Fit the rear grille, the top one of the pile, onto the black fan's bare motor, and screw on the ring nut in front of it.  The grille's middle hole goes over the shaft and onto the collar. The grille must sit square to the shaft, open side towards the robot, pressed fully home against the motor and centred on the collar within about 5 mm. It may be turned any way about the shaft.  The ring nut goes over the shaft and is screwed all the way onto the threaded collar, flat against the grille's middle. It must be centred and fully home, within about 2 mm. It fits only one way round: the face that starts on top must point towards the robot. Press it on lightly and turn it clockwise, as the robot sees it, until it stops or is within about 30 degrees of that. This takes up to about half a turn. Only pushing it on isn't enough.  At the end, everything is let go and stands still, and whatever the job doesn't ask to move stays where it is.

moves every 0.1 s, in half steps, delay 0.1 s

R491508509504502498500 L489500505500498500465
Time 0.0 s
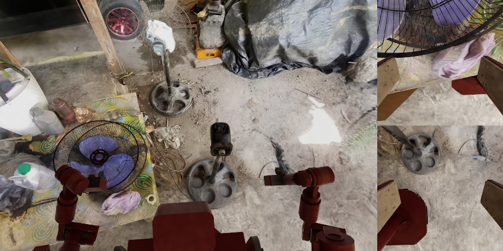C561 R593765327499597526600500505074e613752268 L388762314502600503600497504061e372743269

R487518520507504496500 L478498513502494499466
R467538532515504495500 L465498520503490496492
R448554544523506493500 L454496525503490496500e451480495
R434560537529508490500 L441494529503486496500e440474496
R428562529535508489500 L431492532504482494500
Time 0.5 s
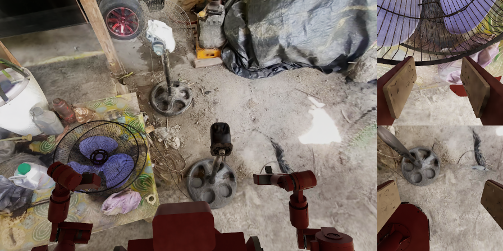C561 R579777337506589545600494497074e607755256 L376762319506600504599494515041e364740268

R427554514540504491500 L426490535504480494500
R429542502545502491500 L423488534502480495500
R439526490546500493500 L423486534504480494500
R446514482545496496500 L421486535504480494500
R455502473546492497500 L422488532504480494500e459468503
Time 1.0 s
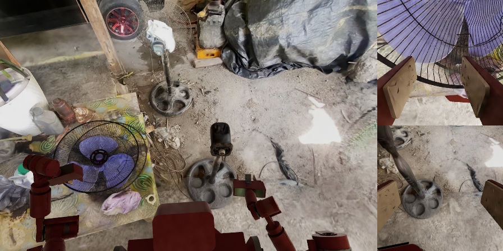C561 R563785336511565575599493491074e604757234 L358760327511599506594488531040e355734269

R460494464547490499500 L422490532504480494500e462468504
R464490455545488500500 L424492531504480494500
R464486451543484501500 L426490530505480493500
R463480447541484502500 L435492526505484493500
R462478445540484500500 L446494522504486496500
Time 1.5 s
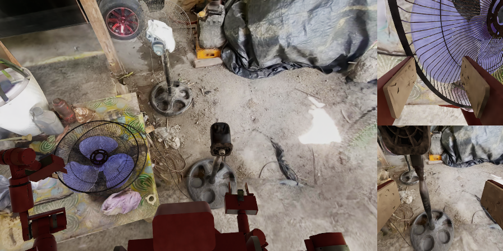C561 R552780325502528596600501498074e608753215 L339760334516598511586480547040e347727270

R462478454533486499500 L457494517503488496500
R462476463529490499500 L462494514503490496500
R475484477518494500500 L472494512504494498500
R482490487510496497500 L480494510503496501500
R493498495 L489496505
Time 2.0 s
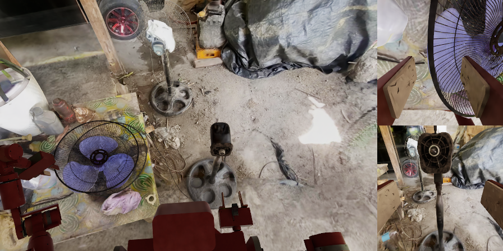C561 R544775316495506600600501505074e610752212 L331760337518597514581477554040e344724271

Re496498491 L495496503
Re497496490 L496496502
L497494504
L497494504
L496494502
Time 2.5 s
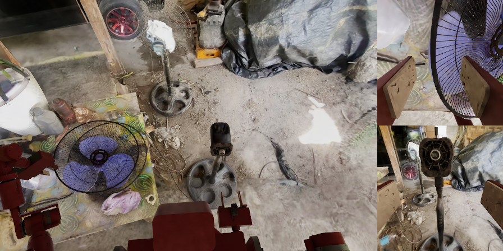C561 R543775316494505600600501506074e609752212 L331759338518597514581477554040e344723271

L496498502
hold
hold
hold
hold
L500518500500500500483
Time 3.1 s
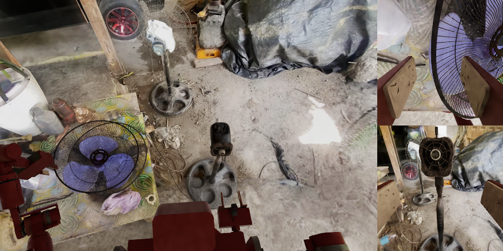C561 R543775316493505600600501507074e609752212 L330759338518597515581477554034e344724271

L497536499500500500483
L500536500
L504528503
L504526503
L504524503
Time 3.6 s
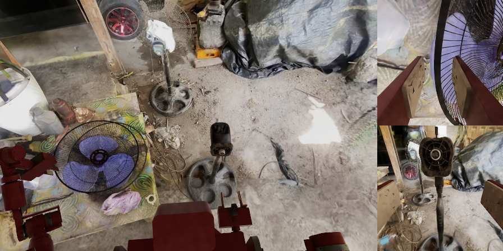C561 R543775316493505600600501507074e609752212 L330766339517597515581477554024e345726270

L504522503
L504522503
L503514501
L502504499
hold
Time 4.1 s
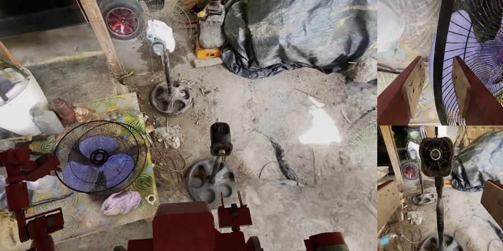C561 R543775316493505600600501507074e609752212 L331770339517597515581477554024e346727269

hold
hold
L500502500500500500476
L500500500500500500476
L500500500500500500493
L500500500500500500494
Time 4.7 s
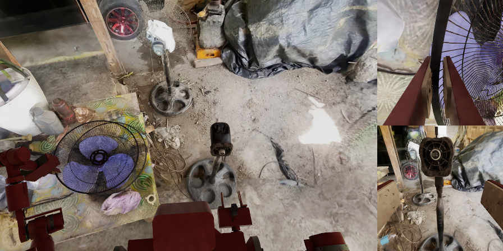C561 R543775316493505600600501507074e609752212 L331771339517597515581477554007e346727269

L500500500500502500494
hold
hold
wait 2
R490500494500502500500 L500492500
R482502487500506500500 L500484500
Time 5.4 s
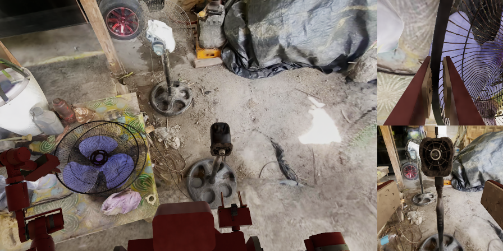C561 R542775316494505600600500506074e607752211 L331771339517597515581477554007e346727269

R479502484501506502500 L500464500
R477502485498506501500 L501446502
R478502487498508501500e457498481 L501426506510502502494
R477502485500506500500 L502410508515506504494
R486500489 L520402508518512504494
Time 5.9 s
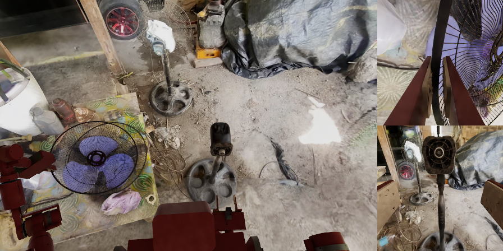C561 R536776311500506600600501500074e599753208 L331755339516597518584477549007e345723273

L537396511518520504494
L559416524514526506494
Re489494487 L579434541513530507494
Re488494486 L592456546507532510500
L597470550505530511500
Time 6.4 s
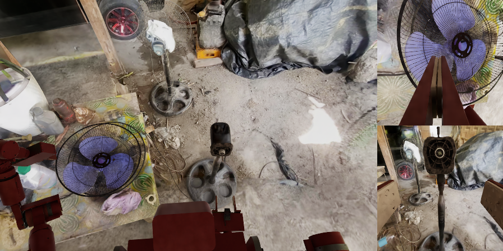C561 R536776311501505600600500499074e597752207 L348734348516595527594477524000e347718280

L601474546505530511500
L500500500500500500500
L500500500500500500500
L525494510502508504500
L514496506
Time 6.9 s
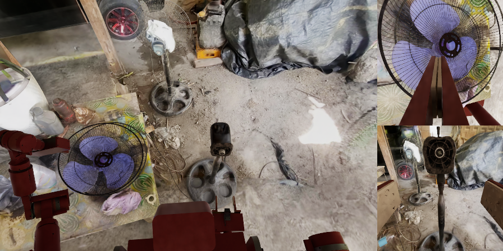C561 R536776311501505600600500499074e596752206 L360731353516595528598481510000e352716286

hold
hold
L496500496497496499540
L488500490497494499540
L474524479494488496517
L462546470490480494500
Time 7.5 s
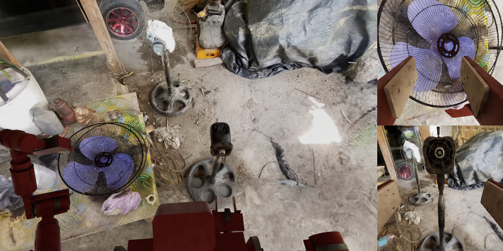C561 R536776311501505600600500499074e596752206 L357732351516595526597480515040e352717285

L455554464488478495500
L453558463487478493500
L452558461487476493500
L452558461487476493500
L455556464487478493500
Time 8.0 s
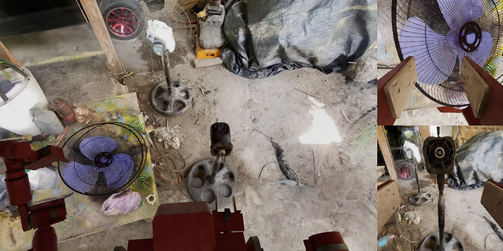C561 R536776311501505600600500499074e596752206 L345748340517597518589477538040e348723276

L457554463488478495500
L462544470491482496500
L471536477491486496500
L481522485494490496500
L489512492497494499500
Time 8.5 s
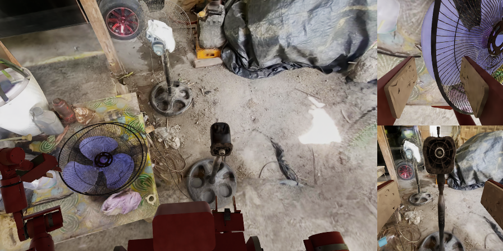C561 R536776311501505600600500499074e596752206 L336758333519597513582477553040e345726270

L494506496
hold
hold
hold
L504518504500500500484
L507536510500500500484
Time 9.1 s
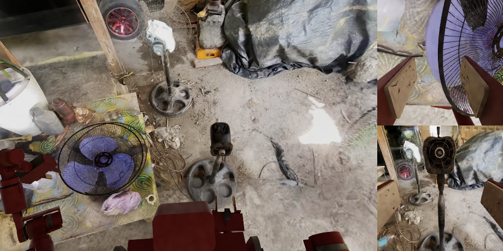C561 R536776311501505600600500499074e596752206 L335761333519597513581478555028e345727268

L508536507
L507532505
L506528504
L505524502
L504524504
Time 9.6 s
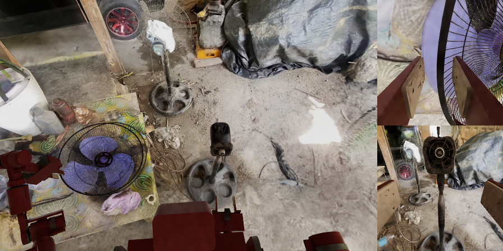C561 R536776311501505600600500499074e596752206 L337769335519597513580477555024e347730267

L504524504
L503512501
hold
hold
hold
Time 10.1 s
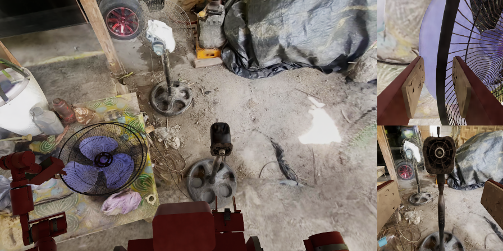C561 R536776311501505600600500499074e596752206 L337772335519597513580477555024e348731266

L500502500500500500475
L500500500500500500475
L502500499500498500492
L500500500500500500493
L500500500500500500494
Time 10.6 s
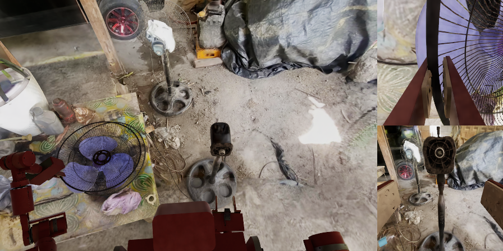C561 R536776311501505600600500499074e596752206 L337772335519597513580477555007e348731266

L500500500500500500494
L500500500500500500494
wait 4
L500490500
L500480500
L500468500
L500458500
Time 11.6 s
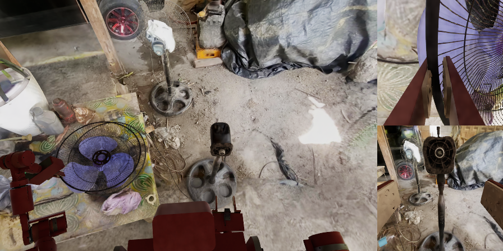C561 R536776311501505600600500499074e596752206 L337769335519597512581477555006e348730267

L498454501
L499452503
L501462502
L501474502
L500486500
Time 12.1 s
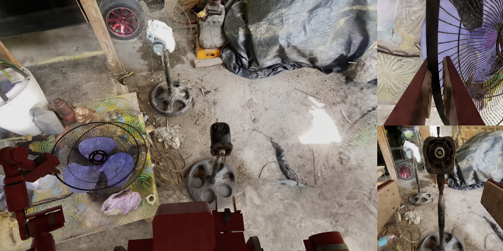C561 R536776311501505600600500499074e596752206 L337759335518598511581478555007e346726271

L500496500
hold
hold
L501488502
L501476502
L501464502
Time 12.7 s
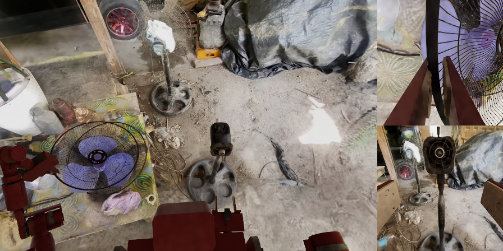C561 R536776311501505600600500499074e596752206 L337756335518598511581478555007e346725272

L500460500
L499466503
L499474503
L500486500
hold
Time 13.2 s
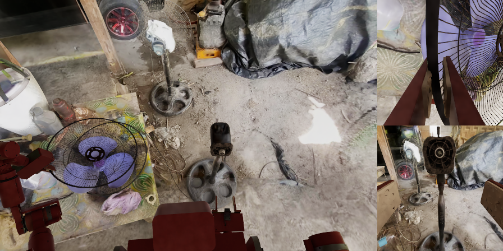C561 R536776311501505600600500499074e596752206 L337748335518598512581478555007e345721275

hold
hold
L500492500
L500484500
L501464502
L501448502
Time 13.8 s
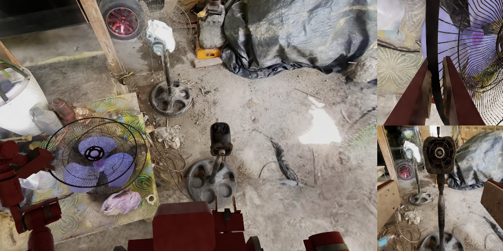C561 R536776311501505600600500499074e596752206 L337744335518598511581478555007e345720276

L497458508511508508494
L497474513520514517494
L537486515518524518494
L574492519513532513494
L594494518506532508494
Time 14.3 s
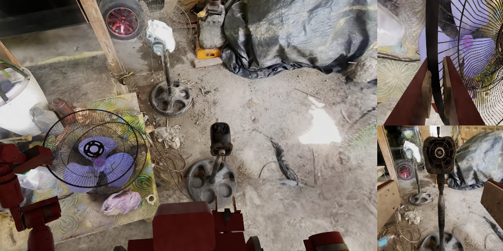C561 R536776311501505600600500499074e596752206 L344736339510597522591482537007e347720278

L598496514503530505494
L602498512503532505494e531506522
L604496511501530506494e530500525
L605496508502532508494
L606494506503534510494
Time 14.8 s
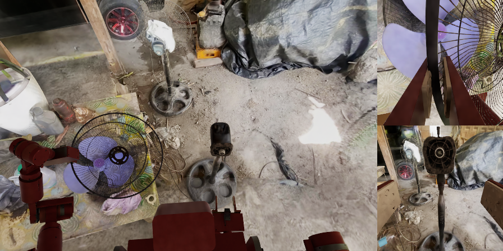C561 R536776311501505600600500499074e596752206 L372735341511597521599488508007e357722285

L609492504506534513494
L609492504509536513494
L606494503512538514494e538496523
L606496503513536513494e535494521
L603500500517536512494
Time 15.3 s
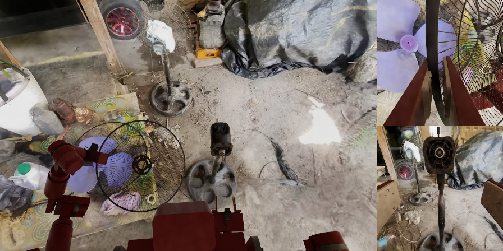C561 R536776311501505600600500499074e596752206 L401734342506596527596501473007e369722292

L600502499520536513494
L599504497521534512494
L598508494522536509494
L598514491524536508494
L602518489523534506494
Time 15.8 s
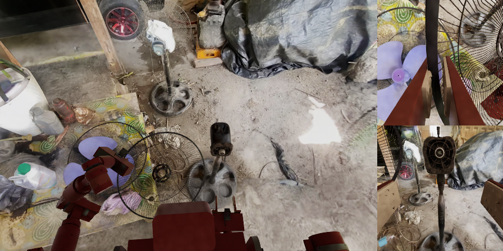C561 R536776311501505600600500499074e596752206 L429735342509589545580520444007e379725293

L605520486524532504494e541532484
L605522481525530501494e542536477
L606522480524528499494
L606522480524526499494
L607520482527520496494
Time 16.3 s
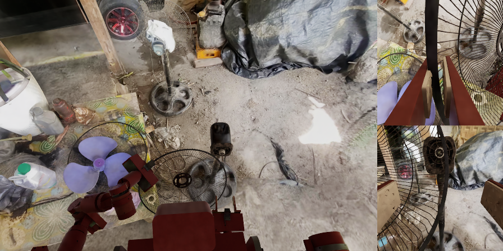C561 R536776311501505600600500499074e596752206 L458741337523577560560538429007e388732288

L608518484528516493494e543538465
L607510491530512494494e552536465
L609502495534508492494
L598488500535502489494
L585478505532500488494
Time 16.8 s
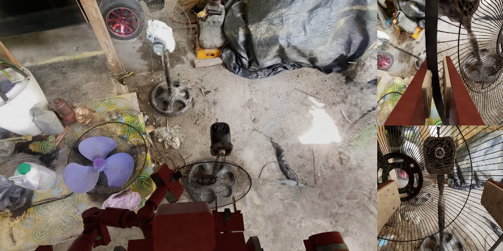C561 R536776311501505600600500499074e596752206 L487743335533554578556555438007e399739282

L564476504527500491494
L546476502522498491494
L530482501515498495494
L518490500507500496494
L507494501
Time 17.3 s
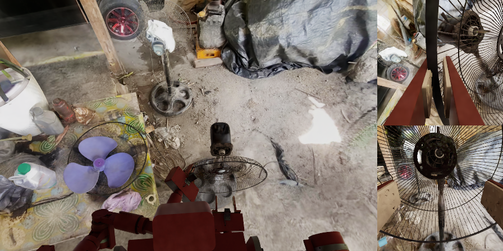C561 R536776311501505600600500499074e596752206 L498738336536537586559562449007e407739281

hold
hold
hold
R499500507 L502498508502500499494
R501498515 L502496517502502499494
R500496531 L504494525502506499494
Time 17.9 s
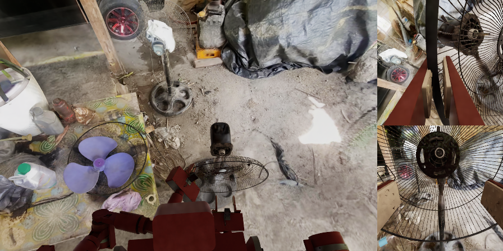C561 R536776312500506600600500500074e596752208 L499738337537536586559562448007e406739282

R500494545 L503494532504506498494
R500492563 L500494536504504498494
R500490576 L500496536502504499494
R500488580 L499498538
R500488580 L499500538
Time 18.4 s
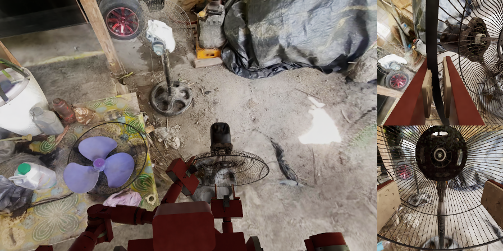C561 R536774329500506600600500500074e593755216 L500737347541534585557563447007e402736286

R501488582e488518562 L500500536
R499488583e491516567 L499500534
R498488577 L499500530
R501490569 L500500527
R499492556 L500500518
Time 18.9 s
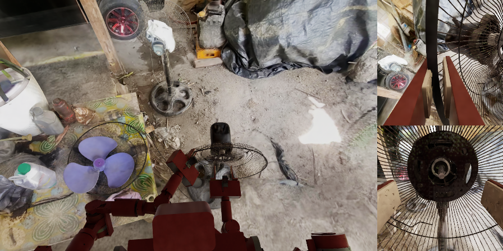C561 R536771352500506600600500500074e589759230 L500737356541534585557563447007e401733289

R500494545 L499498512
R501496529 L500500504
R499498516
R499498507
hold
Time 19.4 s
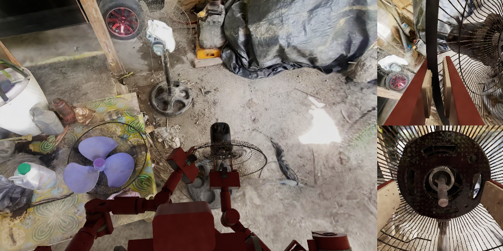C561 R536770357500506600600500500074e587759236 L500737357541534585557563447007e401732289

hold
hold
R502498508 L497500504
R502496517 L495500507
R502498521 L497500513
R501500524 L500500518
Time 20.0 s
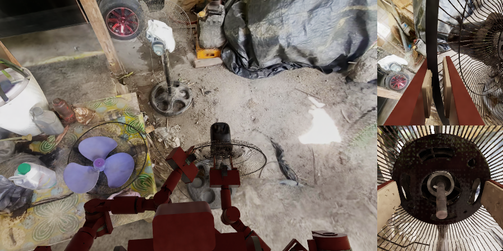C561 R536770360500506600600500500074e587760238 L499737358541534585557562447007e401732290

R500500522 L499500516
R499500521 L500500513
R500502518 L501500511
R501500515 L500502509
R499500507 L501500506
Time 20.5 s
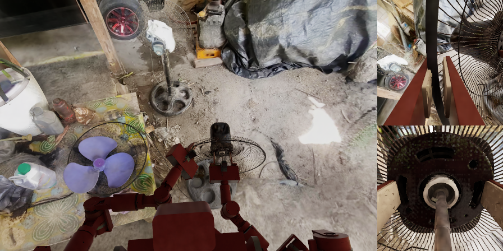C561 R536770366500506600600500500074e586760241 L499737362541534585558562447007e400731291

hold
hold
hold
R500500504 L499500503501502502514
R500500509 L498500505501502502506
R500500509 L499502507500500500495
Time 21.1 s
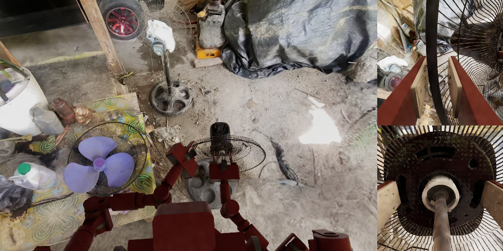C561 R536770367500506600600500500074e586760242 L499736362542533584558562447014e400730291

R501500506 L501502506
R500500504
hold
hold
hold
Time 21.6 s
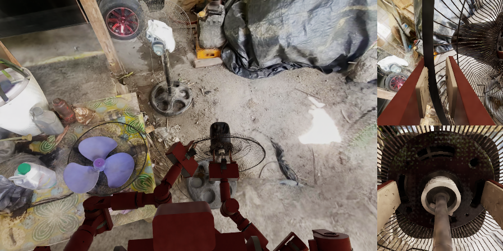C561 R536770367500506600600500500074e586760243 L499737363542533585558562447012e400730291

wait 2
R500500496 L500500500501500502488
R501498488 L499500498501500502488
R501500484 L499500494500500500494
R500500482 L501500493499500498494
R500500487 L499500494500500500494
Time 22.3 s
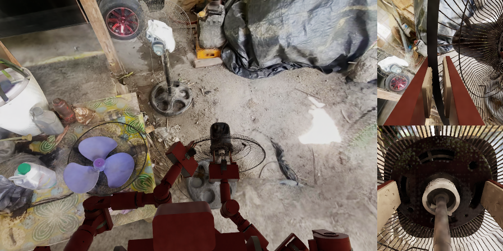C561 R536770365500506600600501500074e586760242 L499736363542533585558562447007e400730291

R500500491 L500500496
R500500496
hold
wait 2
R501500488 L499498498500500500534
R500498478 L499500498500500500534
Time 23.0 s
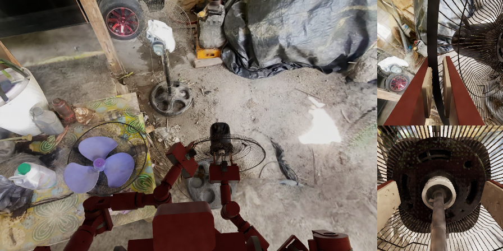C561 R536770363501505600600501499074e587759239 L499736362542533585558562447027e400731291

R499502453 L494496487500500500513
R498506434 L487490473
R498516425 L479484457496494497500
R499522422 L472480445490488494500
R498524425 L468504453479478488500
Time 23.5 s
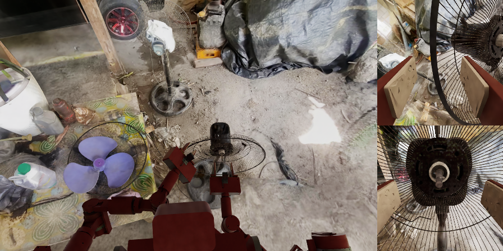C561 R536772346501505600600501499074e590759229 L495733354539535585562559448040e401733288

R499522427 L467528465470468484500
R498518438 L461548466468468485500
R498516452e515496486 L456562461467468487500
R498510470e512500496 L450570458467466487500
R498504483 L449574456467466487500
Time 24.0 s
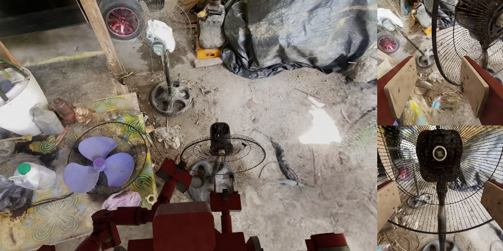C561 R535777331500506600600501500074e593757221 L483746344518556581584534457040e407741278

R500502491 L447574453467466487500e503524465
L446572449469466487500e498520465
L446568449470466488500
L448568445470464488500
L451564442470464488500
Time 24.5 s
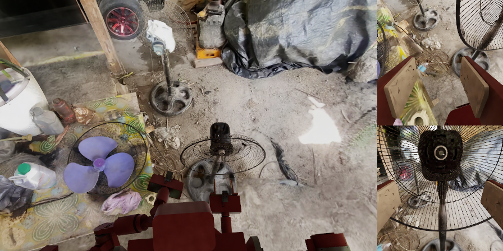C561 R535777331500505600600501500074e594757220 L468765331502577564598513482040e409748267

L452562439470464488500
L454558438471464487500e493516463
L455556437471464487500e490514467
L456554439470464490500
L459554436471466492500
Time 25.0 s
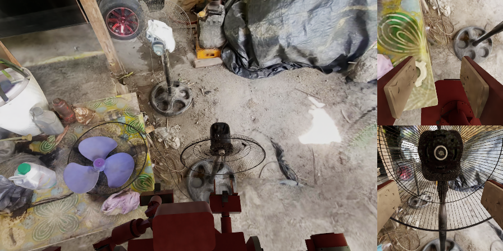C561 R535777331500505600600501500074e594757220 L454782313492593536598500520040e408753255

L466546445479472493500
L471538456483478493500e483508475
L480526470487486496500e482504491
L487516482493492499500
L494506492
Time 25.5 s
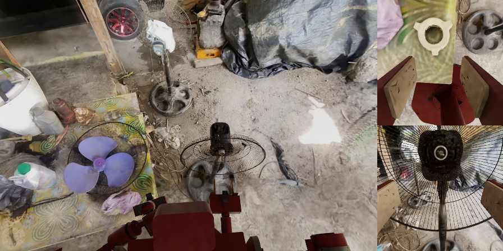C561 R535777331500505600600501500074e594757220 L449790304492597523594500535040e406755248

hold
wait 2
L500500500505502502500
L501500497513504504500
L499498494529508508500
L500496491541512511500
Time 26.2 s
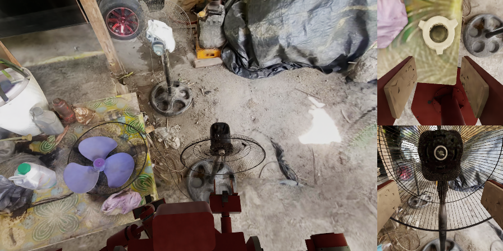C561 R535777331500505600600501500074e594757220 L448790303488591539595499532040e401755243

L499496489546514513500
L499496489547514514500
L498498487548512516500
L499500489550512515500
L502504490550506515500
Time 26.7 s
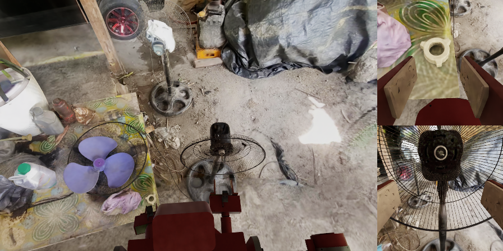C561 R535777331500505600600501500074e594757220 L448789301485565574598499521040e393756235

L503506492550498515500
L503508492549496513500
L505508493549494513500
L506508495539494512500
L506506495530496507500
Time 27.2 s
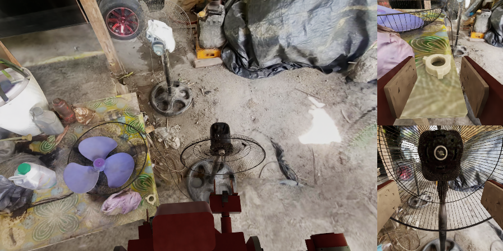C561 R535777331500505600600501500074e594757220 L449791299475524594597500526040e397757232

L503502496521496505500
L504500498511498504500
hold
hold
hold
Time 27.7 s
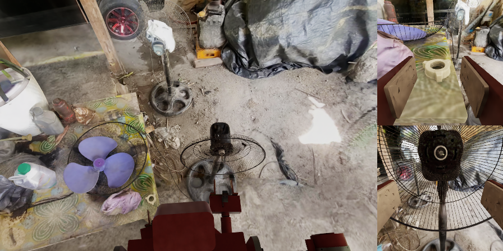C561 R535777331500505600600501500074e594757220 L449792299473514595596500527040e402757231

hold
L496512511493498499482
L495524521487498496482
L495526522487498496495
L493524521487498497500
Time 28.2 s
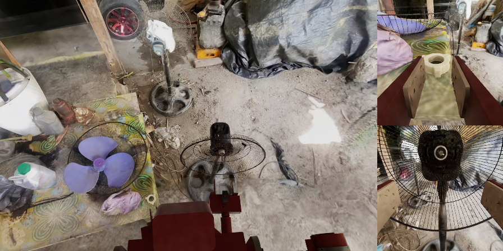C561 R535777331500505600600501500074e594757220 L449796301472521594596500528022e402757232

L494518519492500497500
L495512516495500498500
L496508513
L496506513
L496506513
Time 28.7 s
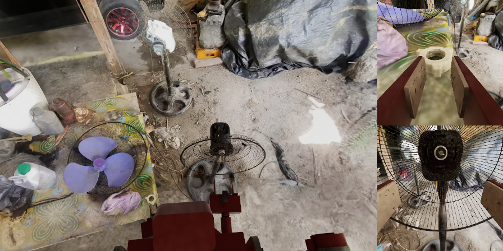C561 R535777331500505600600501500074e594757220 L448799306473527592596500528022e400757234

L496506513
L497504508
hold
hold
hold
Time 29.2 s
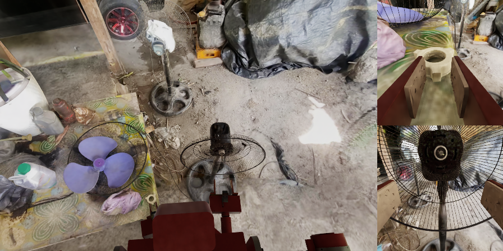C561 R535777331500505600600501500074e594757220 L447800307473526592596500528022e400757235

L496500504
L492502506
L496502504
hold
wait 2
L500500500500500500478
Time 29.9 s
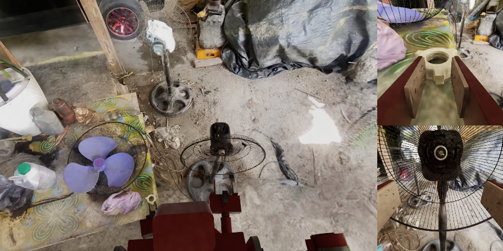C561 R535777331500505600600501500074e594757220 L446800308472526592596500528022e400757236

L500500500500500500478
L500500500500500500491
L500500500500500500491
L500500500500500500491
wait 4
R506506504498494501493 L501484497
R513512507498488501493 L502470495
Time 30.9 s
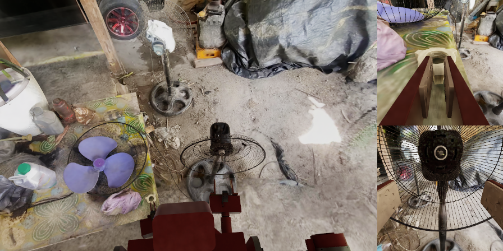C561 R535777331498506600600501502069e597757221 L447799308473527592596500528009e400756237

R517518516493476504500 L520460508507508510492
R519522524485466505500 L538452522514514520492
R483502529475470508500 L555456535520520526492
R440482532468476512500 L566462543524526530492
R412472521465482515500 L567462545525526532492
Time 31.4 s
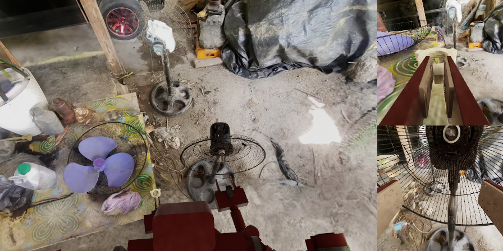C561 R532780336473523593596509525068e607756227 L457788315483509598598516515009e403756243

R400468514462486510500e473520603 L567462545526526534492
R398466502461484506500 L568462547525526532492
R401464494458482505500 L568462547523526533492
R408460490458484505500 L566464543523526533492
R415456486462486504500 L563466540524524530492
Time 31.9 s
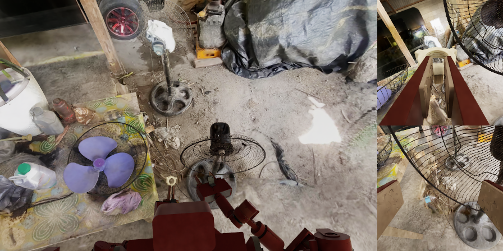C561 R506772336458555572591525533068e596759250 L475778327509485598589545499009e407753255

R429462484471490501500 L553470534519520524492
R442470482479492499500 L543476528514516520492
R462482486488494499500 L527484518509510513492
R475488490494496501500 L514490511506506508492
R489494496e480498496 L507496505504504503492
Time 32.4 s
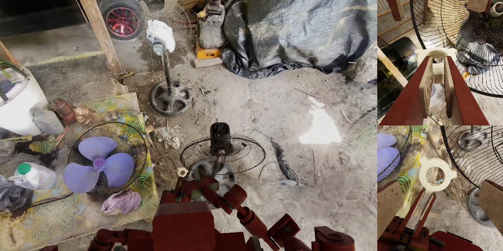C561 R493765332454567558589531534068e579757262 L485773333525476594580560494009e409750263

Re489500492
hold
hold
hold
R493508513503498496500
R487516524505494493500
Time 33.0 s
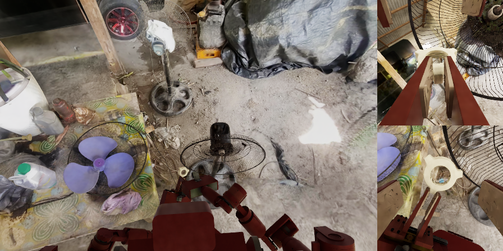C561 R492765333454567558589531535068e578757263 L485773333526475593580560494009e409749264

R488516526504494494500
R488516526504494496500
R488512521503496496500
R492512515
R493512513
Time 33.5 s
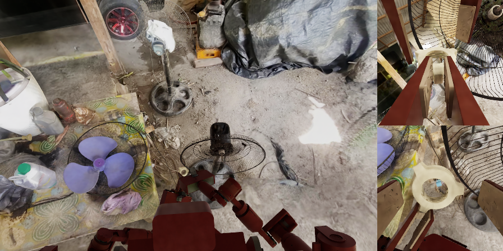C561 R489769339454567558588526539068e577755267 L486773333526475593580560494009e409749264

R491510509
R491508509
R493510508
R496506504
hold
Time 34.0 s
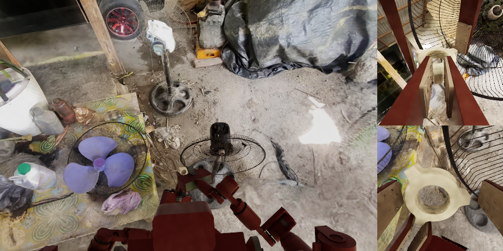C561 R487772341454567558588526539068e576755268 L486773333526475593580560494009e409749264

hold
hold
R500500500502498499460
R500500500502498499460
R500500500500500500460
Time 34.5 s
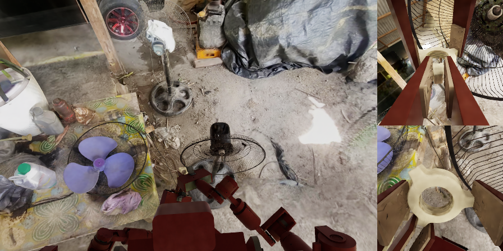C561 R487772341454567558588526540052e576755268 L486773333526475593580560494009e409749264

R500500500500500500460
R500500500500500500460
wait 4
L500500500500500500514
L500500500500500500510
L500500500
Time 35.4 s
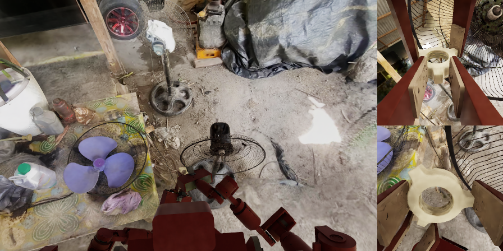C561 R487772341454567558588526540052e576755268 L486773333526475593580560494020e408749264

hold
hold
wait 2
R510500502504498496490 L496504484
R520500504507496492490 L491508469
R536502505516492483490 L487514451
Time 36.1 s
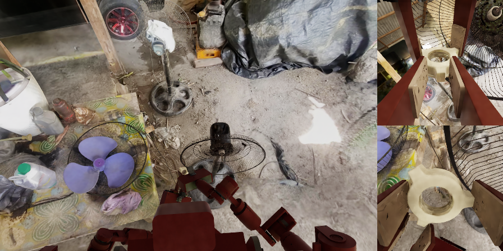C561 R488772342455567559588523542052e579755268 L485773331526475593580560494019e408750262

R549504505523488475490 L481518436
R561510501530484467490 L483518439
R569512499538482459490 L485516447
R573512495539482454490 L488510463
R572510493539480454490 L494506479
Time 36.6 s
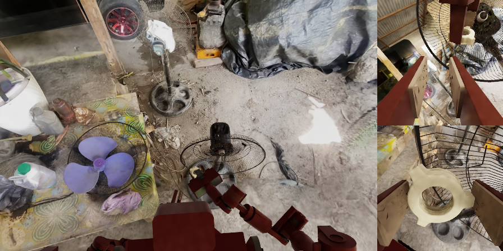C561 R505773342466559573580477555052e594756268 L481777316526475593580560493018e405753256

R572506493539482454490 L497502490
R577502493539484454490
R577496493539484452490
R578494495539484452490e563498446
R573492495536486451490e556500432
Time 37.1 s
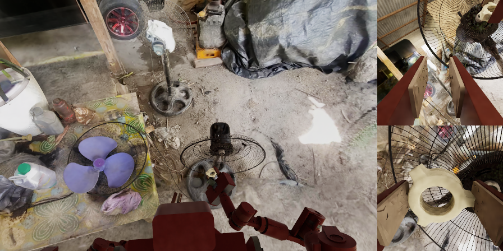C561 R525773340475541588547426548052e612755265 L481777315526475593580560493018e405753255

R572494493533490450490
R564490497535494449490
R555488502534496447490e522498455
R538488504530502447490e492510448
R524490504528508448490
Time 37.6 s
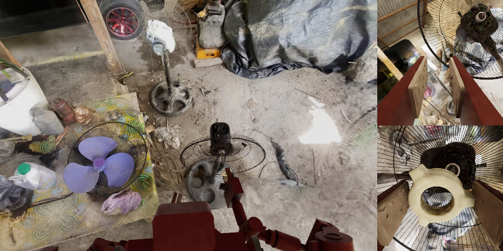C561 R542770340488521597500402521053e619755252 L481777315526475593580560493018e405753255

R503486501522510460490
R490484498518512469490e439520463
R488488499513510480490e445516452
R489494496506506490490
R495496498502502495490
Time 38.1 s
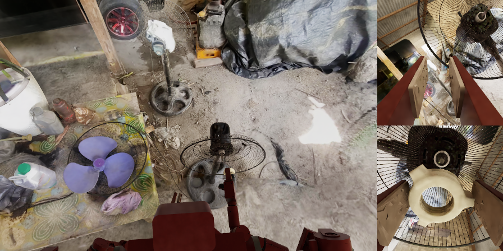C561 R541767340499508600474404507053e610758245 L481777315526475593580560493018e405753255

Re492502488
Re492502488
hold
hold
hold
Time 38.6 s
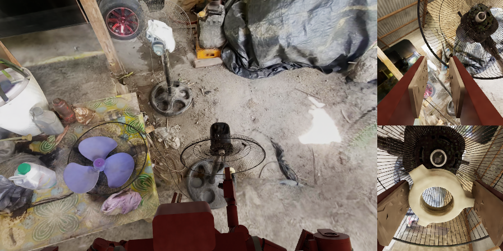C561 R541767341500508600473404507053e606759243 L481777315526475593580560493018e405753255

R487504511500500496490
R475508521500500491490
R472508525500500491490e460506495
R475508526500500491490e460506491
R484508530501500488490
R489506537501498488490
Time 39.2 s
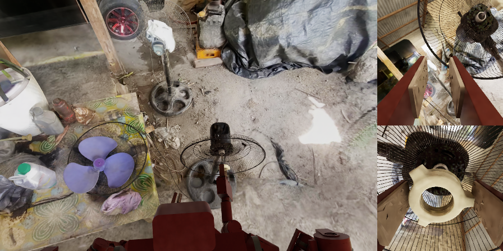C561 R535770347500508600464407507053e600760245 L481777315526475593580560493018e405753255

R495504543499498489490
R500502545501500488490e483500515
R500500540502500490490e483500511
R499502534500500491490
R500502527
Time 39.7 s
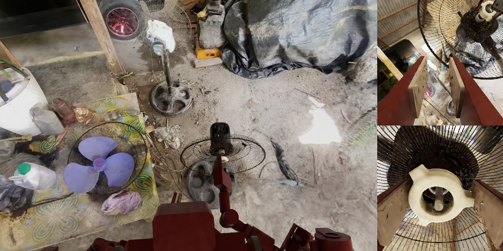C561 R534770358500507600455411506052e597760250 L481777315526475593580560493018e405753255

R500500518
R500500513
R499502512
R499502512
R499500512
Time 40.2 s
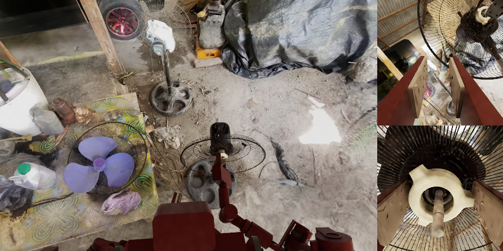C561 R534771362500507600454412506052e596759253 L481777315526475593580560493018e405753255

R501500511
R501500511
R499500507499500512490
R499502503498500523490
R501498502500502531490
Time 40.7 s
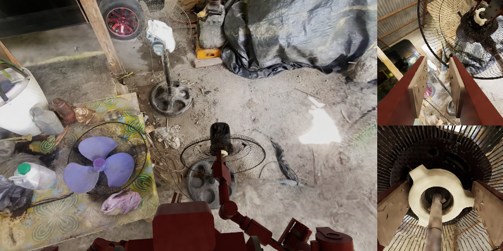C561 R534770364501507600462408507052e595759255 L481777315526475593580560493018e405753255

R500498500501502538490
R501500502500502540490
R500500504500502540490
R500500504501502538490
R502500504501502538490
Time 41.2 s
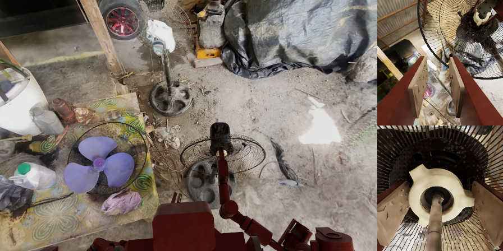C561 R535770365500506600500400506052e595759254 L481777315526475593580560493018e405753255

R501498502500504545490
R500498500499504552490
R502500499498504564490
R502500499499504574490
R502502499501506582490
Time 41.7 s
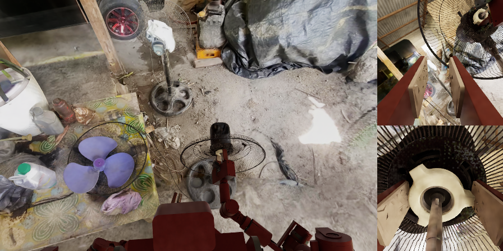C561 R535769366501507600556417506052e594760252 L481777315526475593580560493018e405753255

R504502500501506587490
R504502500501504582490e504500498
R502502499500506580490
R502502499500506572490
R502502499500504563490
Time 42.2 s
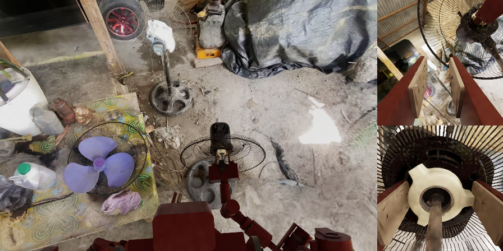C561 R536769366501506600598482500053e593760250 L481777315526475593580560493018e405753255

R500502500498502550490
R500502500500502540490
R500502500500502527490
R500500500501500511490
hold
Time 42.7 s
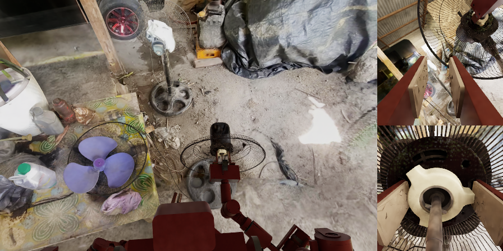C561 R537770366501506600600508499053e593760249 L481777315526475593580560493018e405753255

hold
hold
R499500498498500505520
R499502498500500504520
R500502500501500497510
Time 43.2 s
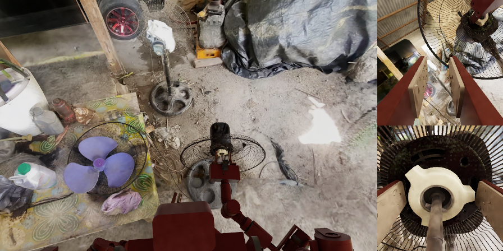C561 R537770366501507600599513499074e593760249 L481777315526475593580560493018e405753255

hold
hold
hold
R500498491
R500498482
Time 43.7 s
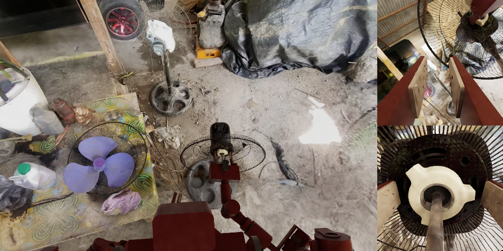C561 R536770365500507600599512499074e593760248 L481777315526475593580560493018e405753255

R499498471
R499498462
R501498444
R501498430
R500498428
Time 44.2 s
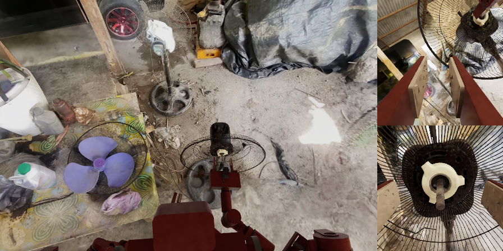C561 R536769352500507600599512499074e595760240 L481777315526475593580560493018e405753255

R501498430
R502498445
R500498460
R499500480
R500502496
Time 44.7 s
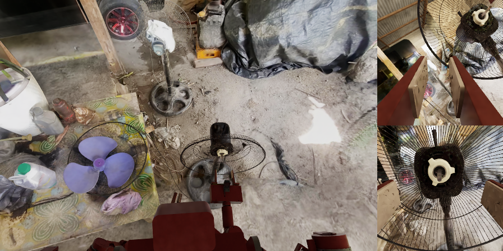C561 R536768339500507600599512499074e597759230 L481777315526475593580560493018e405753255

hold
hold
hold
hold
hold
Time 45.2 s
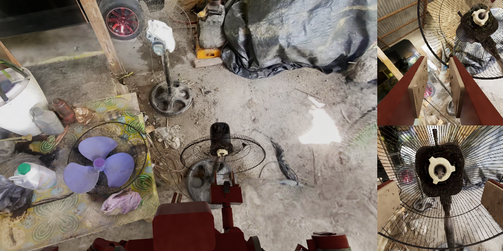C561 R536768339500507600599512499074e597759230 L481777315526475593580560493018e405753255

hold
hold
hold
hold
hold
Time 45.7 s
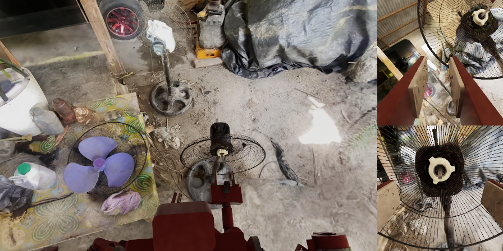C561 R536768339500507600599512499074e597759230 L481777315526475593580560493018e405753255

hold
hold
hold
hold
hold
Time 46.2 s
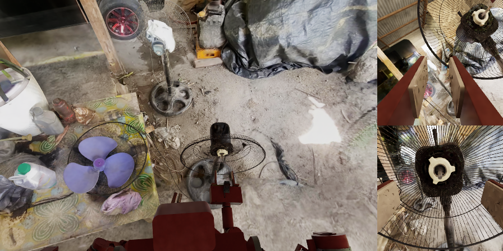C561 R536768339500507600599512499074e597759230 L481777315526475593580560493018e405753255

done
